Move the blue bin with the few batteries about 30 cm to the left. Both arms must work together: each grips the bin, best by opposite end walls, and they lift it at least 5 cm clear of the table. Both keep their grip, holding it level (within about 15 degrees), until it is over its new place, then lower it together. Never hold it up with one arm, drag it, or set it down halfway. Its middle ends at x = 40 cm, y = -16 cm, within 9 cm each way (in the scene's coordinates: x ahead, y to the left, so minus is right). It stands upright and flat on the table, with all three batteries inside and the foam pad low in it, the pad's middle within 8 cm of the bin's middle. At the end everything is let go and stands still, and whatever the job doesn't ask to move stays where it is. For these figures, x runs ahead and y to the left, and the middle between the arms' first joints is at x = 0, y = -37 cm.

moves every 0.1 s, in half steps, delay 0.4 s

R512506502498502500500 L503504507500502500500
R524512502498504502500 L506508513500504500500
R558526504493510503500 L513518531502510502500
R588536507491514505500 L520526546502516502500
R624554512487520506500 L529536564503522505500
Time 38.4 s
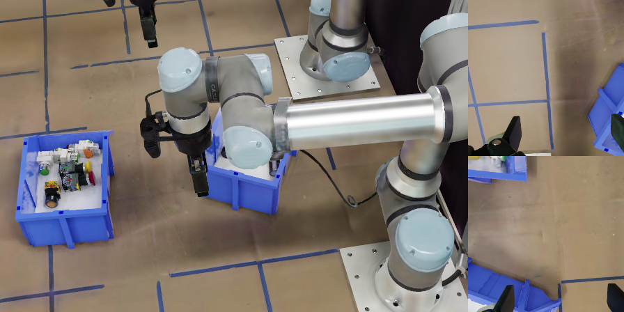C551 R456807586509600499491502600088 L487806478508600497488504599088

R650566514484526507500 L535544577503526505500
R666578515482528509500 L540552586503530507500
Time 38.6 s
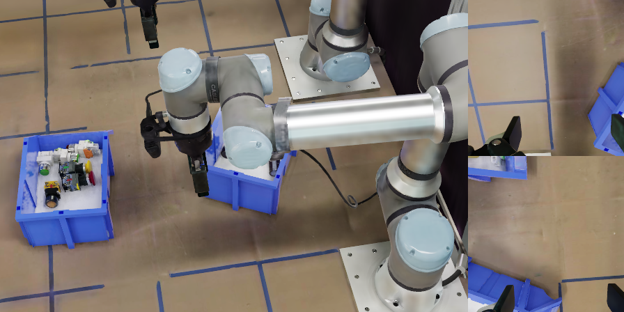C551 R457807586509600498492503600088 L487806478509600497488504599088

R676584515480530509500 L543556591503532507500
R680590513480530509500 L543562591503532507500
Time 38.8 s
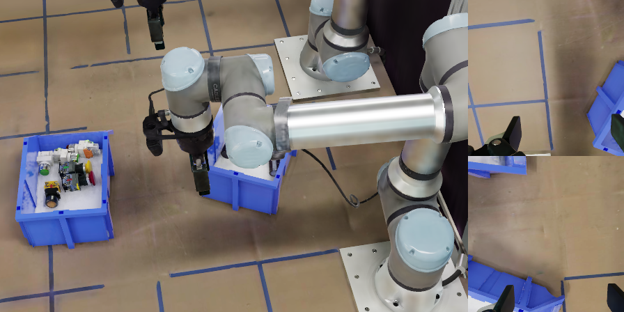C551 R462809586508600496494504600088 L488808481508600498491503600088

R683594512480532509500 L543564591503534507500
R681598512480532509500 L541568589503534507500
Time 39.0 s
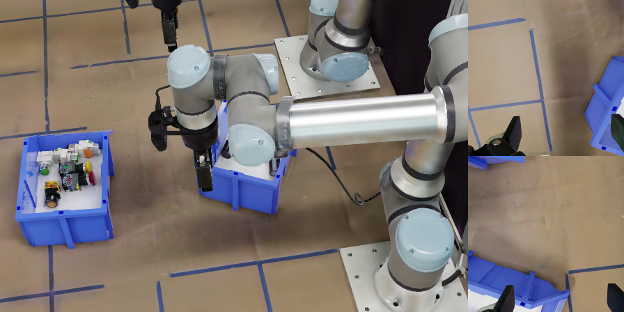C551 R470813587506600493499507600088 L490810485507600498496502600088

R679602509480532509500 L541570589503534507500
R674610506480532509500 L540576584503534507500
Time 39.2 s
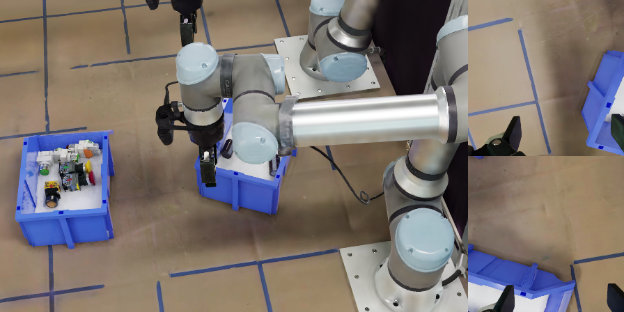C551 R481818588504599489505511599088 L492814490506600498503502600088

R670616504480532509500 L539582580503532505500
R651620498483526507500 L533584567503528505500
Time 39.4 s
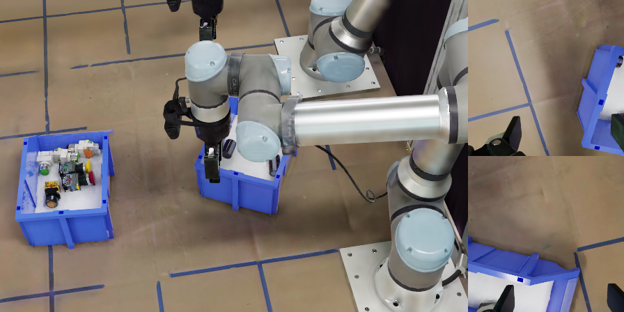C551 R492823589502599484511515598088 L495817496504600498509501600088

R631624495486522508500 L527584555503524505500
R593608490491516505500 L517572540502518502500
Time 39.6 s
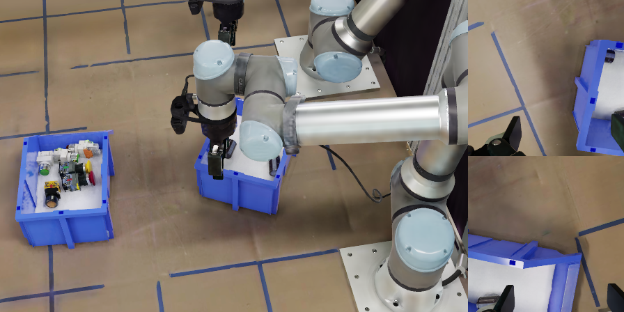C551 R503829590499598480517520596088 L497822501503600499516501599088

R561592488493510503500 L512560526502512502500
R534564492496506501500 L507540516500506500500
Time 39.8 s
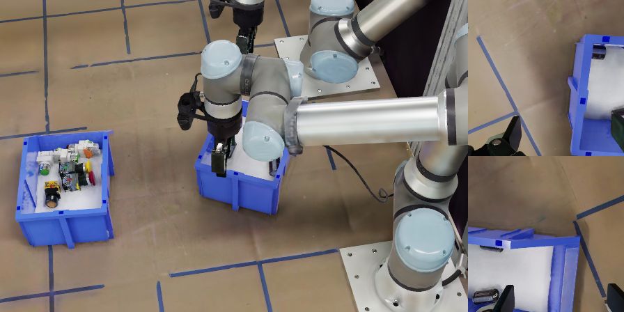C551 R514835590495597476523524594088 L500826506502600499523501597088

R517540493 L505526509
R509522497 L501514504
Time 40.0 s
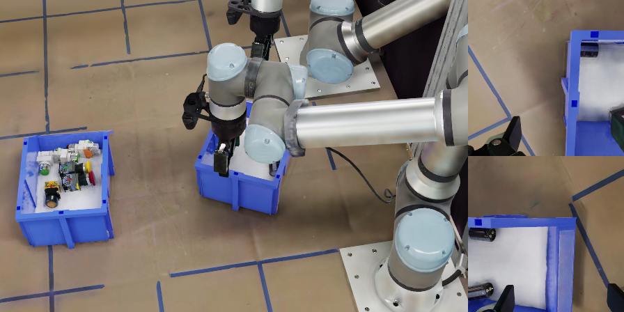C551 R522843590493596474528527592088 L501831509501600500528500596088

R504510499 L502508502
R500504500
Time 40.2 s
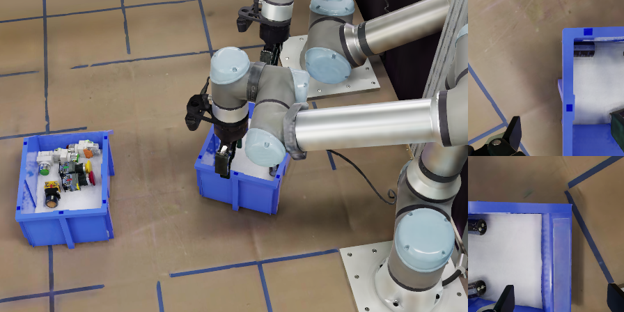C551 R526848589491596473530529591088 L502835511500600500531500595088

hold
hold
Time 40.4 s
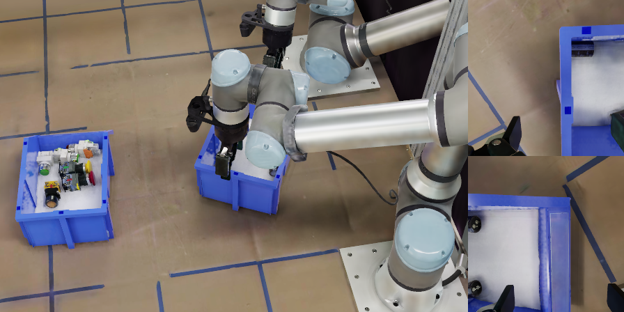C551 R528851589491596472530529591088 L502837512500600500531500595088

hold
R500510498500500500493 L502506502500500500474
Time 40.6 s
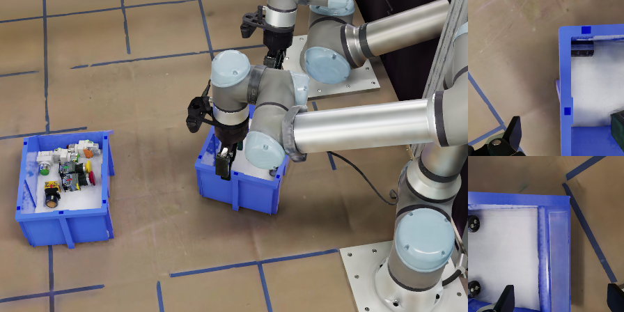C551 R528852589491596472531530591088 L502838512501600500532500595088

R501520494500500500493 L503514505500500500474
R500546488500500500493 L505532505500500500474
R499570482 L507550507
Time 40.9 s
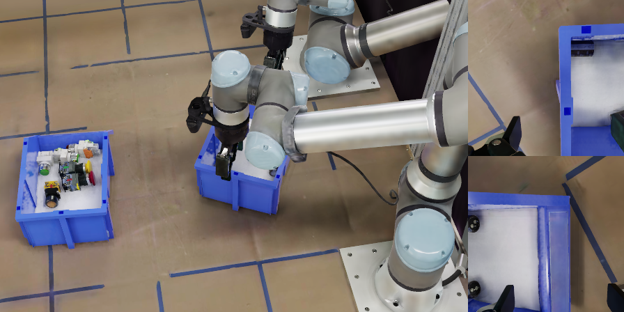C551 R528852589491596472531530590088 L502838512501600500532500595088

R496590475 L505564505500500500488
R495602473 L503574505
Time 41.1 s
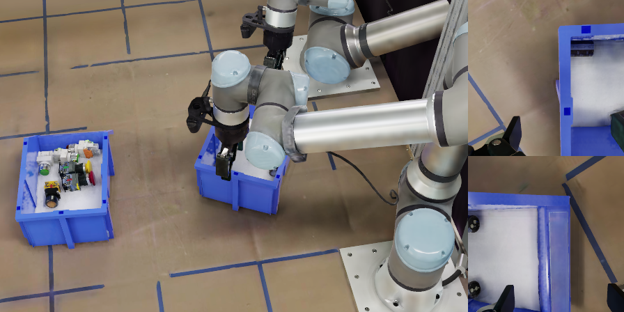C551 R528853589491595472531530590088 L503838512501600500532500595088

R495594473 L502568502
R496582477 L502560500
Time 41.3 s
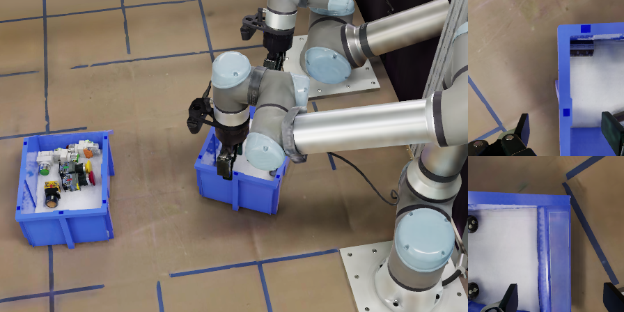C551 R528855588491595472531530590081 L503839512501600500532500595067

R499562482 L502546500
R500546488 L500534500
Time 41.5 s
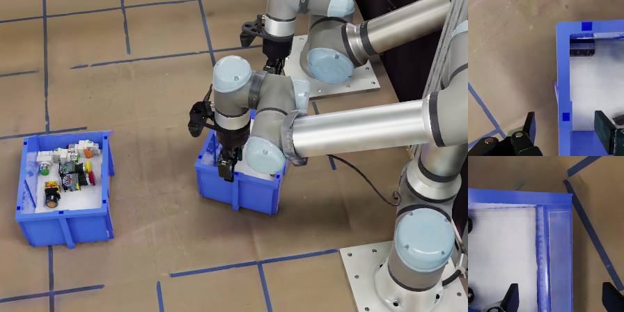C551 R528860587491595472531530590081 L503843513501600500532500595062

R499528492502500500460 L500522500500500500460
R501516494502500500460 L500512500500500500460
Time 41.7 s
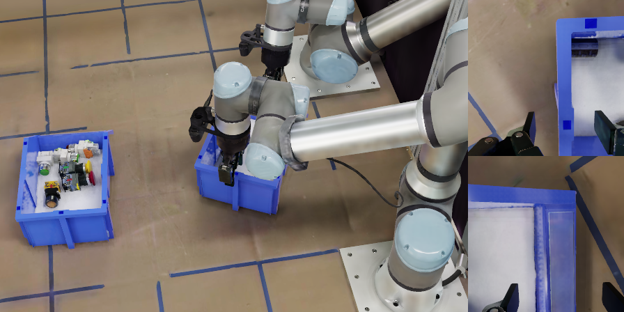C551 R527866585491595472531530590081 L503847513501600500532500595061

R501508496500500500460 L500506500500500500460
R500502498 L500500500
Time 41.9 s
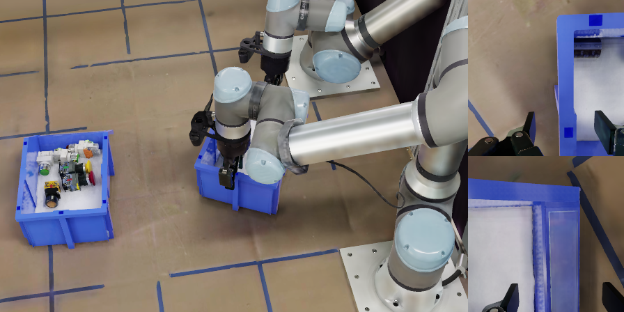C551 R527870584491595472531530590081 L503851513501600500532500595061

R500500500500500500460 L500500500500500500460
R500500500500500500460 L500498500500500500468
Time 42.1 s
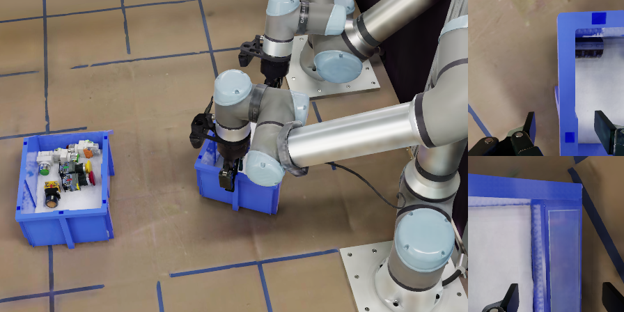C551 R527872583491596472531530590081 L503852513501600500532500595061

R500500500500500500460 L500498500500500500479
R500500500500500500460 L500498500500500500479
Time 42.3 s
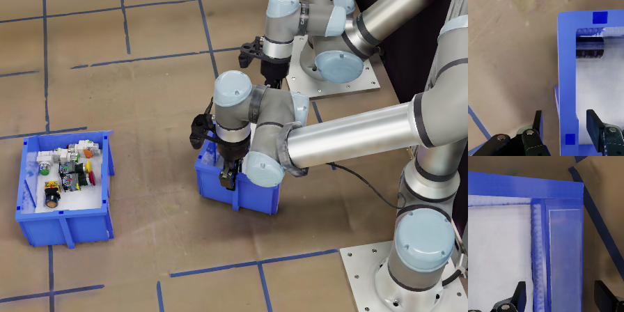C551 R527872583491596472531529591061 L503853513501600500532500595040

R500490500500500500460 L500488500500500500483
R500478500 L500478500500500500483
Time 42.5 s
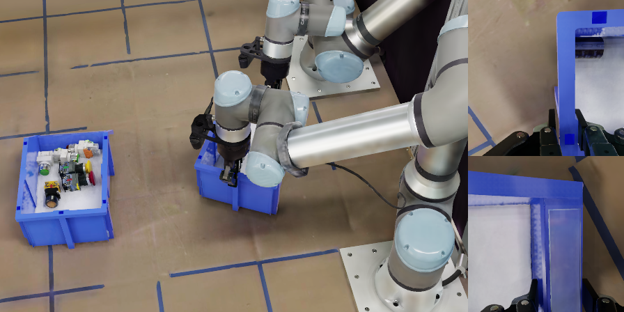C551 R527872583491596472531530591044 L503853513501600500532500595021

R500450500 L500448500500500500483
R498422500 L498420500
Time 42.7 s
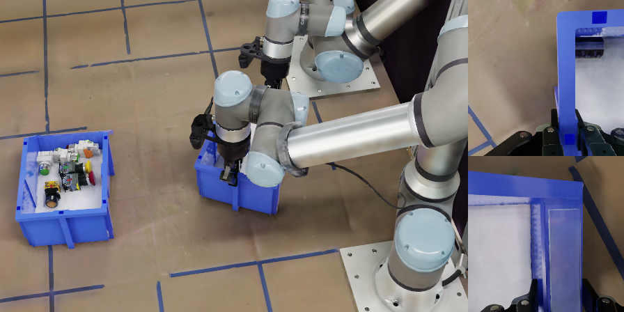C551 R527872583491596472531530591044 L503853513501600500532500595017

R498400500 L498400502
R500386500 L498386502
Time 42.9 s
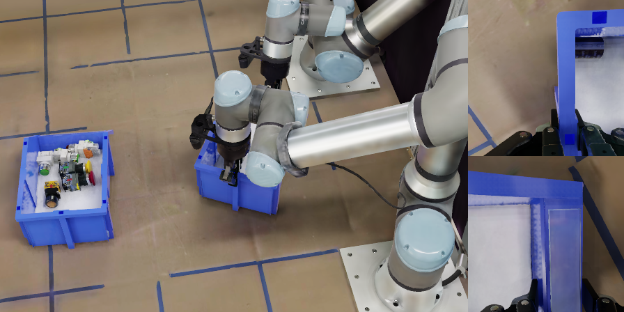C551 R527872583491596472531530591044 L504853513501600500532500595017

R500398500 L500398500
R500414500 L500414500
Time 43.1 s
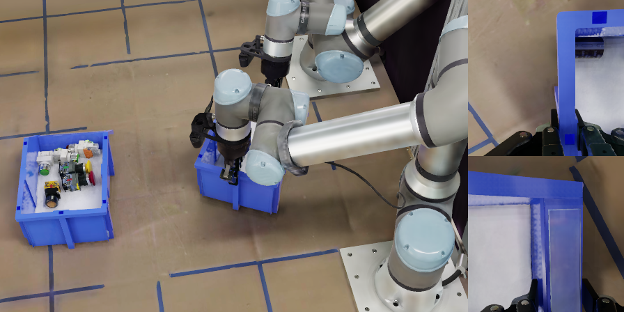C551 R527870583491596472531530591044 L504850513501600500532500595017

R500440500 L500440500
R500462500 L500462500
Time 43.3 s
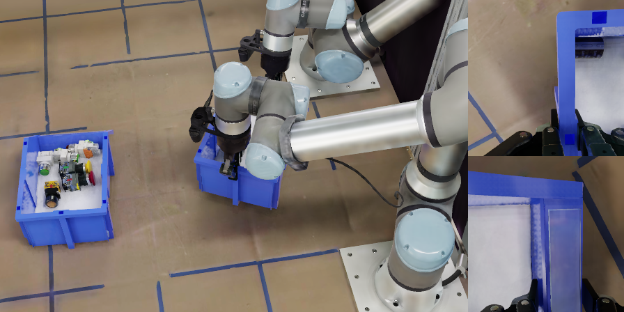C551 R527865583491596472531530591044 L504845513501600500532500595017

R500478500 L500478500
R500488500 L500488500
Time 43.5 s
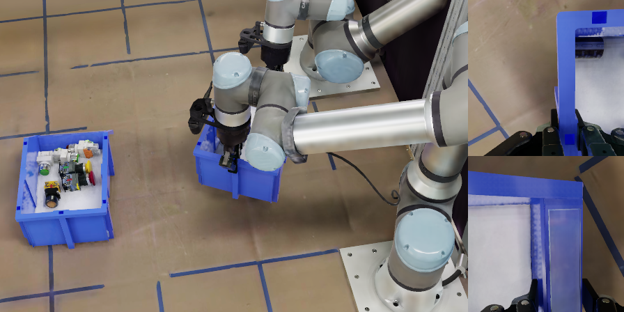C551 R527858583491596472531529591044 L503839513501600500532500595017

R500492500 L498492500
R500494500 L498494500
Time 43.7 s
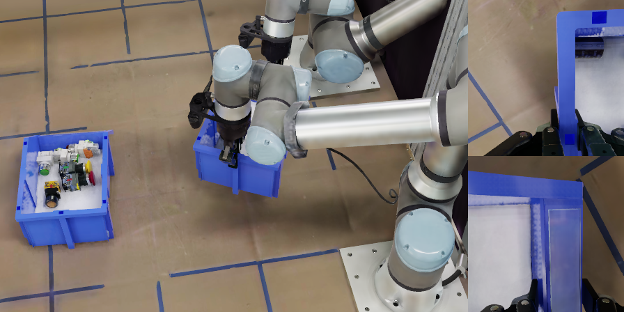C551 R527855583491596472531529591044 L504835513501600500532500595017

R500498500
hold
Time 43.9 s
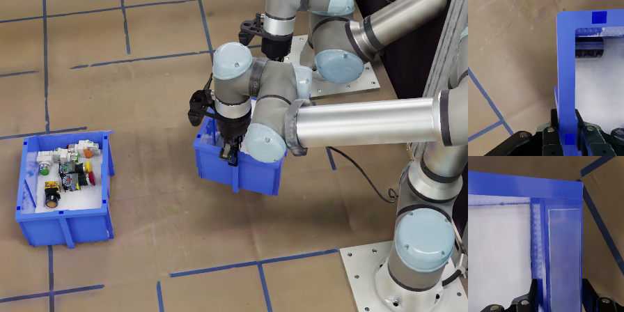C551 R527853583491596472531529591044 L504833513501600500532500595017

R498500500
R496500489 L496500489
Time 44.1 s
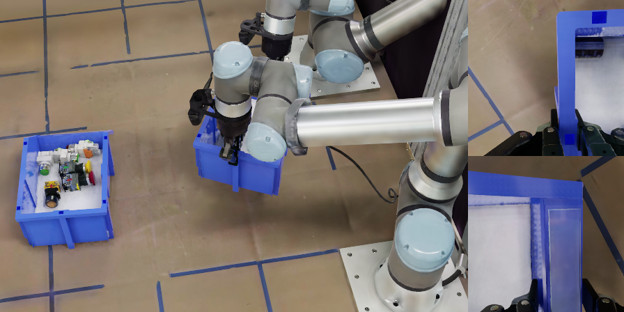C551 R527853583491596472531529591044 L504833513501600500532500595017

R492500478 L492500478
R483502446 L483502446
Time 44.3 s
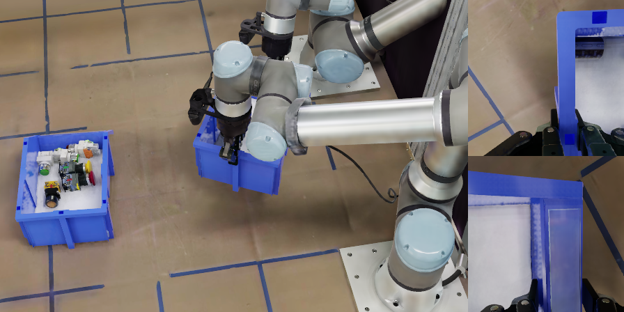C551 R527852583491596472531529590044 L504832513501600500532500595017

R476502419 L476502419
R466504380 L466504380
R458504348 L458502348
R452504325 L452502325
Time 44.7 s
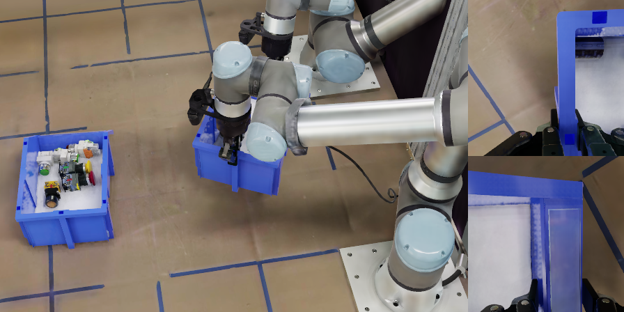C551 R526852582491596472531530590044 L503832512501600500532500595017

R448506308 L448504308
R446508300 L448504300
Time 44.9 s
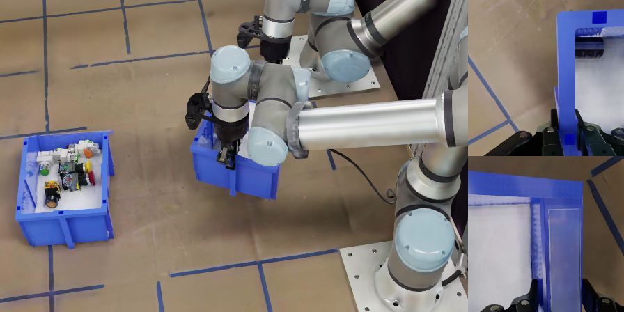C551 R525852578491596472531530590044 L502832508500600500532500595017

R445508295 L447504296
R445508293 L447504294
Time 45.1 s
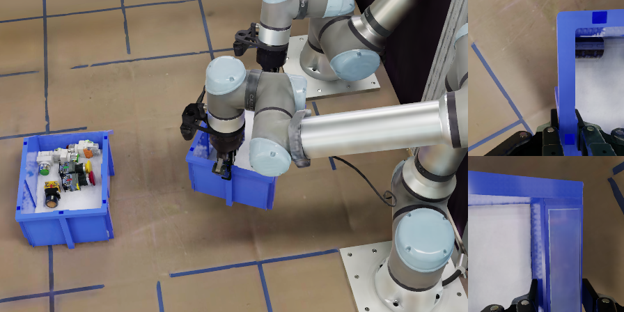C551 R523852570491596472531530591043 L499832500500600500532500595017

R443508293 L445502293
R444524297 L446518300
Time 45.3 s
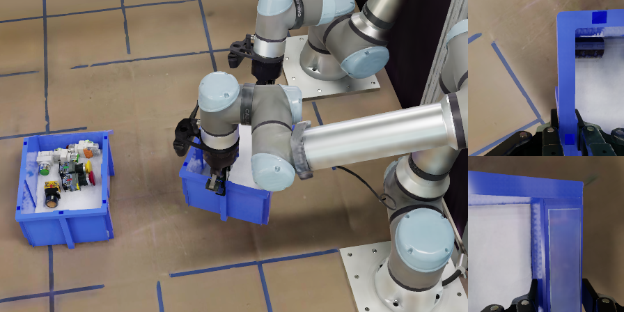C551 R519851559491596472530529591043 L496832488500600500532500595017

R445540304 L447536304
R458578348 L460574349
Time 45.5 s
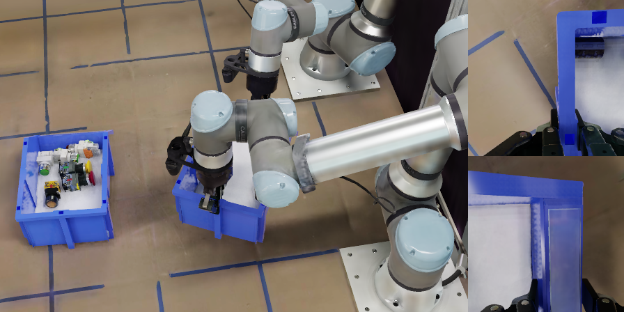C551 R516851547491596472530529591043 L492832476500600500532500595017

R470610391 L473606390
R483614434 L485612434
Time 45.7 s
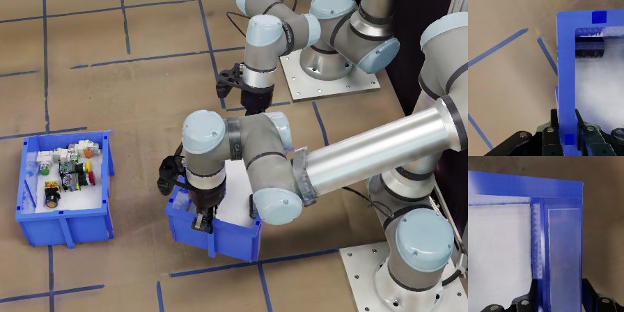C551 R513852534491596472530529591043 L489832464500600500532500595017

R492610464 L494608464
R497586483 L499584484
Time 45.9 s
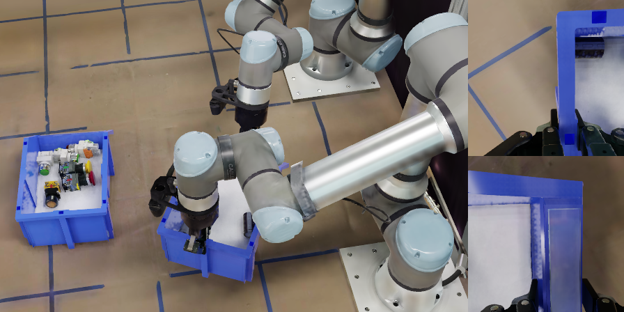C551 R509853523491596472530529591043 L486834452500600500531500595017

R499566494 L501564492
R500546498 L502546498
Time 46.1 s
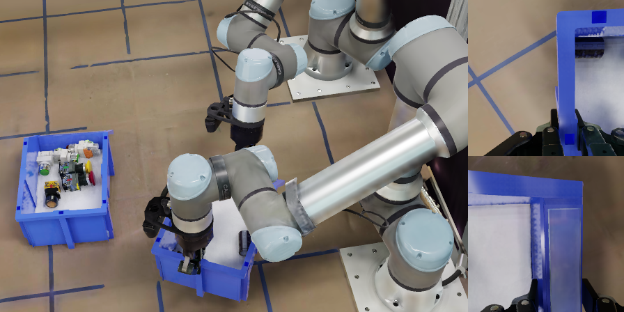C551 R507859515491596472530530591043 L483839445500600500532500595017

R502534500 L504534501
R502522502 L504524501
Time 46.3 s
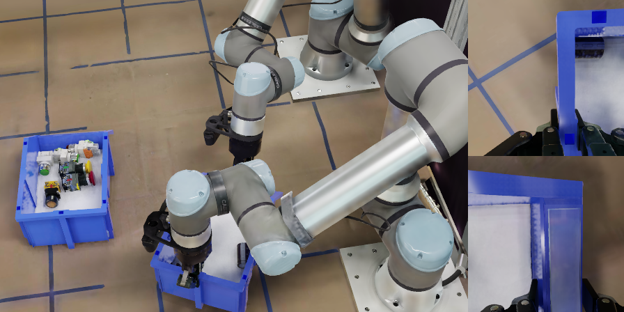C551 R506865512491596472530530591044 L483845442500600500532500595017

R502516502 L504516503
R502510502 L504510503
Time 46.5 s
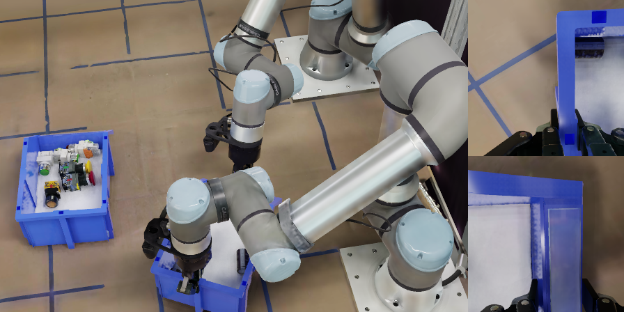C551 R506869512491596472530530591044 L483849441500600499531500595017

R502508502 L502508502
R502506502 L502506502
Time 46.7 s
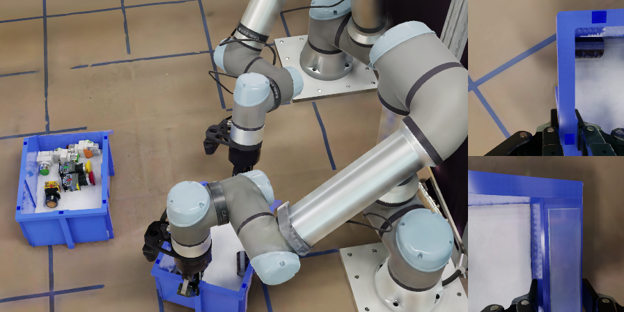C551 R506871511491596472530530591044 L483851441500600499531500595017

R502506502 L502506502
R502506502 L502506502
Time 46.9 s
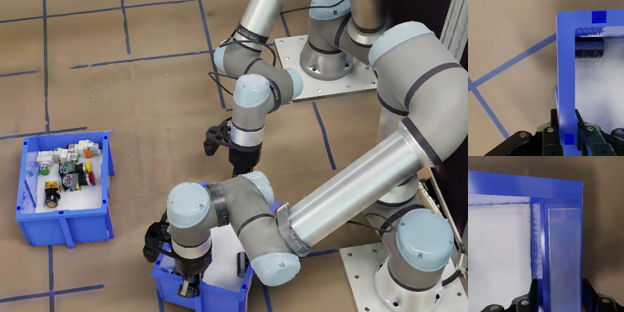C551 R506872511491596472530529591044 L483852441500600499531500595017

R502506502 L502506502
R500506502 L502504500
R500504502 L502504500
L502504500
R500502502500500500540 L502502500500500500540
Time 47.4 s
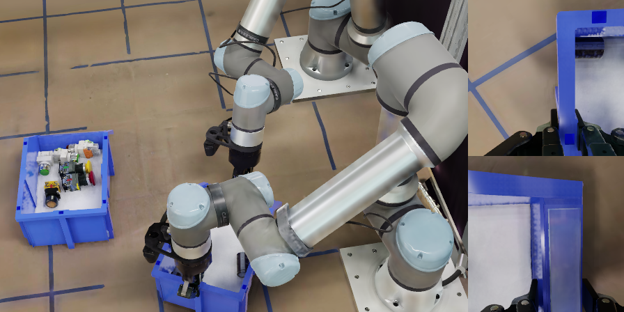C551 R506872511491596472531529591044 L483852441500600500531500595017

R502500502500500500540 L502502500500500500540
R501490504500500500540 L502490500500500500540
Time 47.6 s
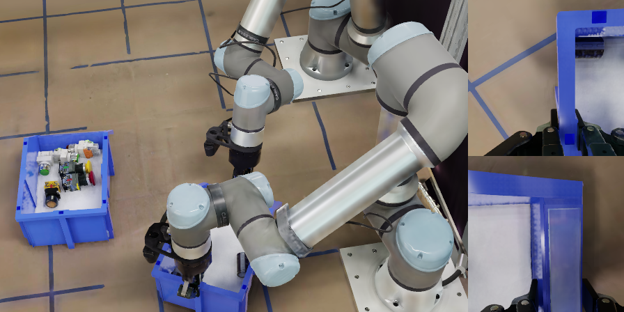C551 R506872512491596472530530591044 L483852441500600500532500595017

R503480509502500500540 L502480500502500500540
R505448517502500500540 L502444500500500500540
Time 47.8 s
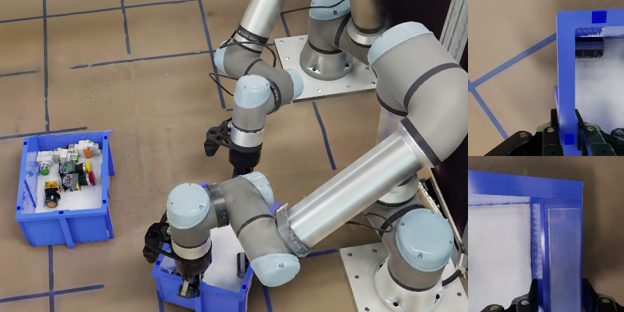C551 R506873512491595472530530590044 L483852441500600500532500595017

R508418526500500500525 L500412500500500500540
R509394532500500500510 L500388498500500500532
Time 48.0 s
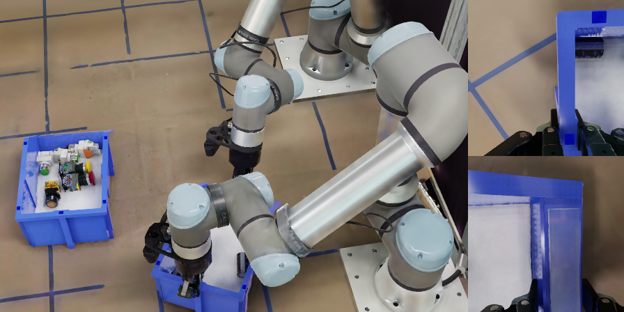C551 R506873512491595472530530590046 L483853441500600500532500595022

R512378537 L500372498500500500531
R511392532 L500386498500500502521
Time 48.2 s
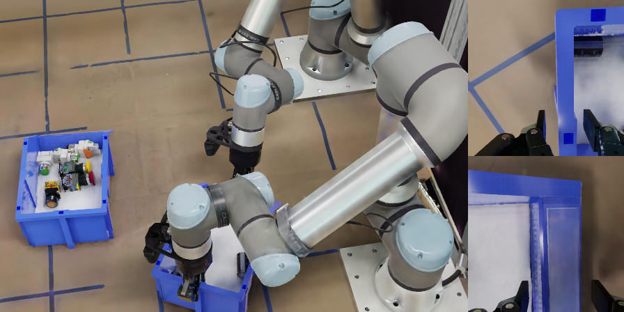C551 R506872512491596472531530591070 L483852442501600500532500595048

R510408526 L500402498500500502507
R505436517 L500432500
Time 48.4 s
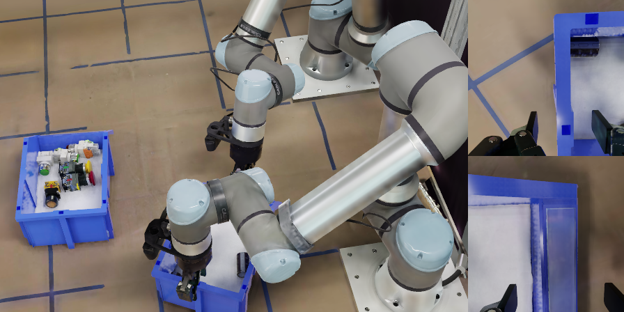C551 R507868513491596472531529591085 L483848442501600500532500595062

R503460509 L500458500
R501476504 L500476500
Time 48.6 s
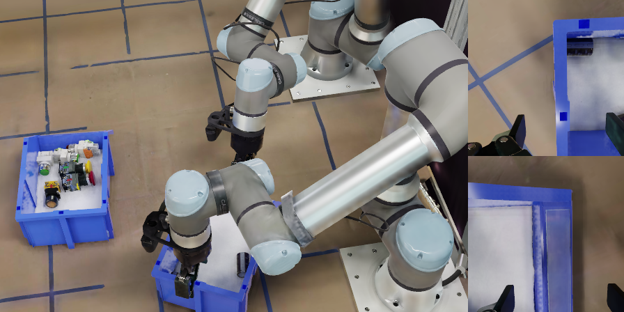C551 R507861515491596472531529591088 L483841442501600500532500595083

R500486502 L500486500
R498490500 L500492498
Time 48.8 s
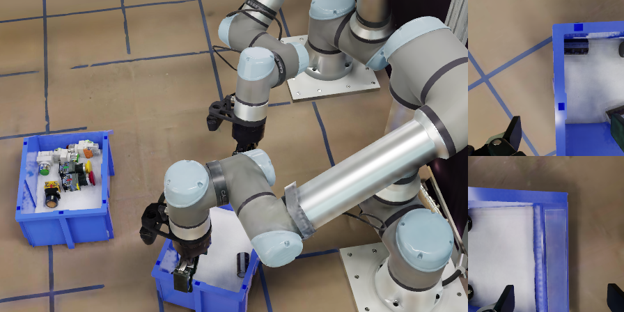C551 R508855517491596472531529591088 L483835441500600500532500595087

R498494500 L500494498
R498494500 L500496498
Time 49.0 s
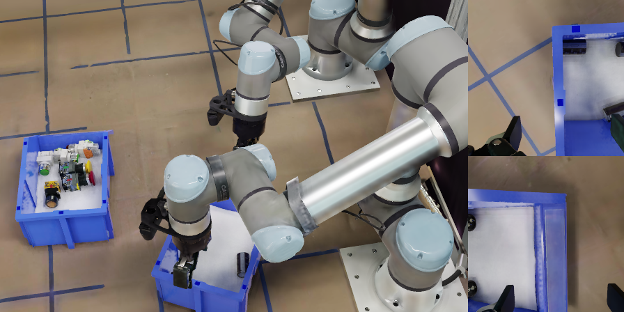C551 R508853518491596472531529591088 L483832442500600500532500595087

R498496500
R498496500
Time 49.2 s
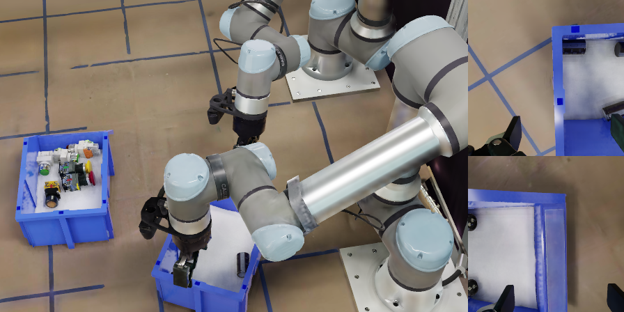C551 R509852518491596472531529591088 L483831442500600500532500595087

R498496500
R498496500
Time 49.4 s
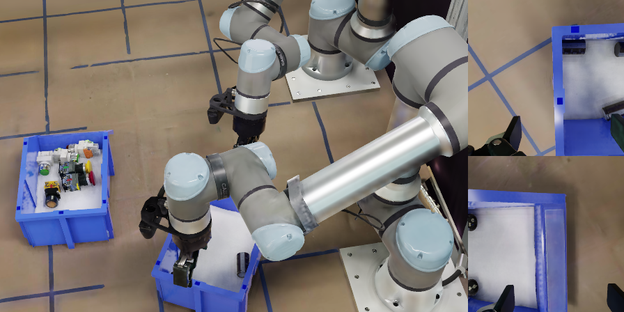C551 R509852518491596472531529591088 L483831442500600500532500595087

R500496500
R500496500
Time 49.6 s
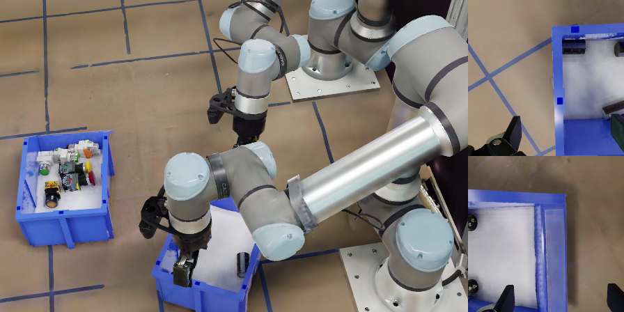C551 R508852518491596472531529591088 L483831441500600500532500595087

R500496500
hold
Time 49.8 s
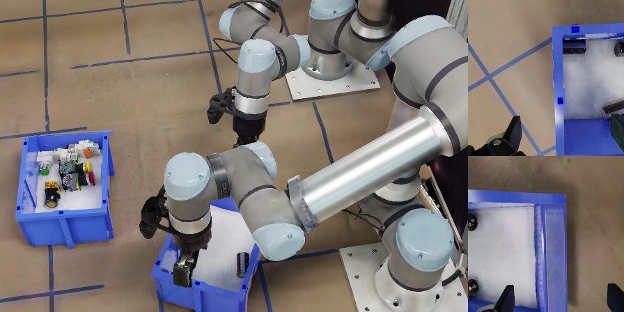C551 R508852518491596472531529591088 L483831441500600500532500595087

hold
hold
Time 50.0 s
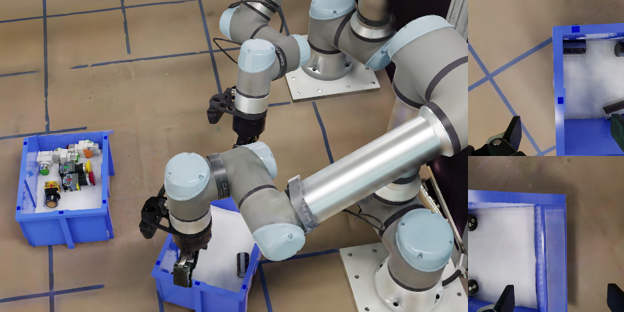C551 R508852518491596472531529591088 L483830441500600500532500595087

hold
hold
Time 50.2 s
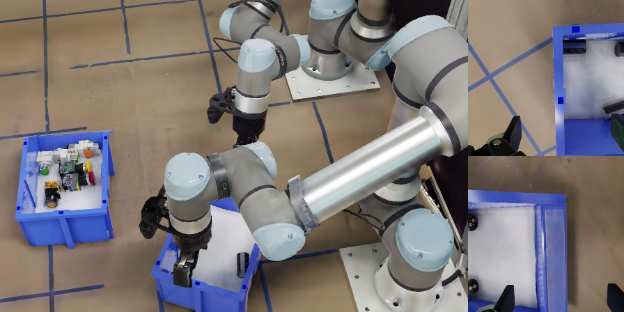C551 R508852518491596472531529591088 L483830441500600500532500595087

hold
hold
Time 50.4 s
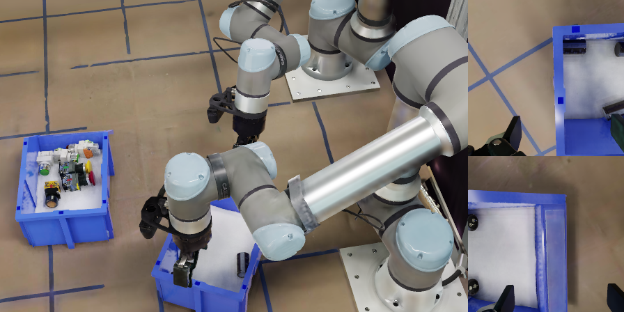C551 R508851518491596472531529591088 L483830441500600500532500595087

hold
hold
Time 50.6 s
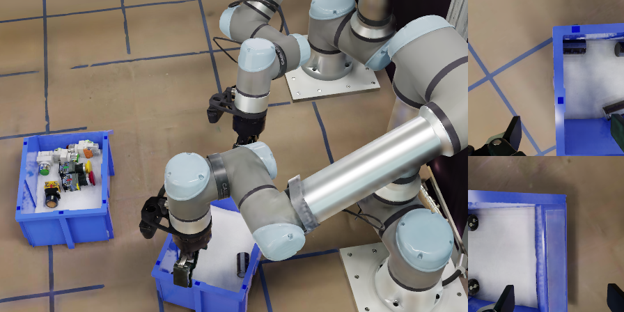C551 R508851518491596472531529591088 L483830441500600500532500595087

done
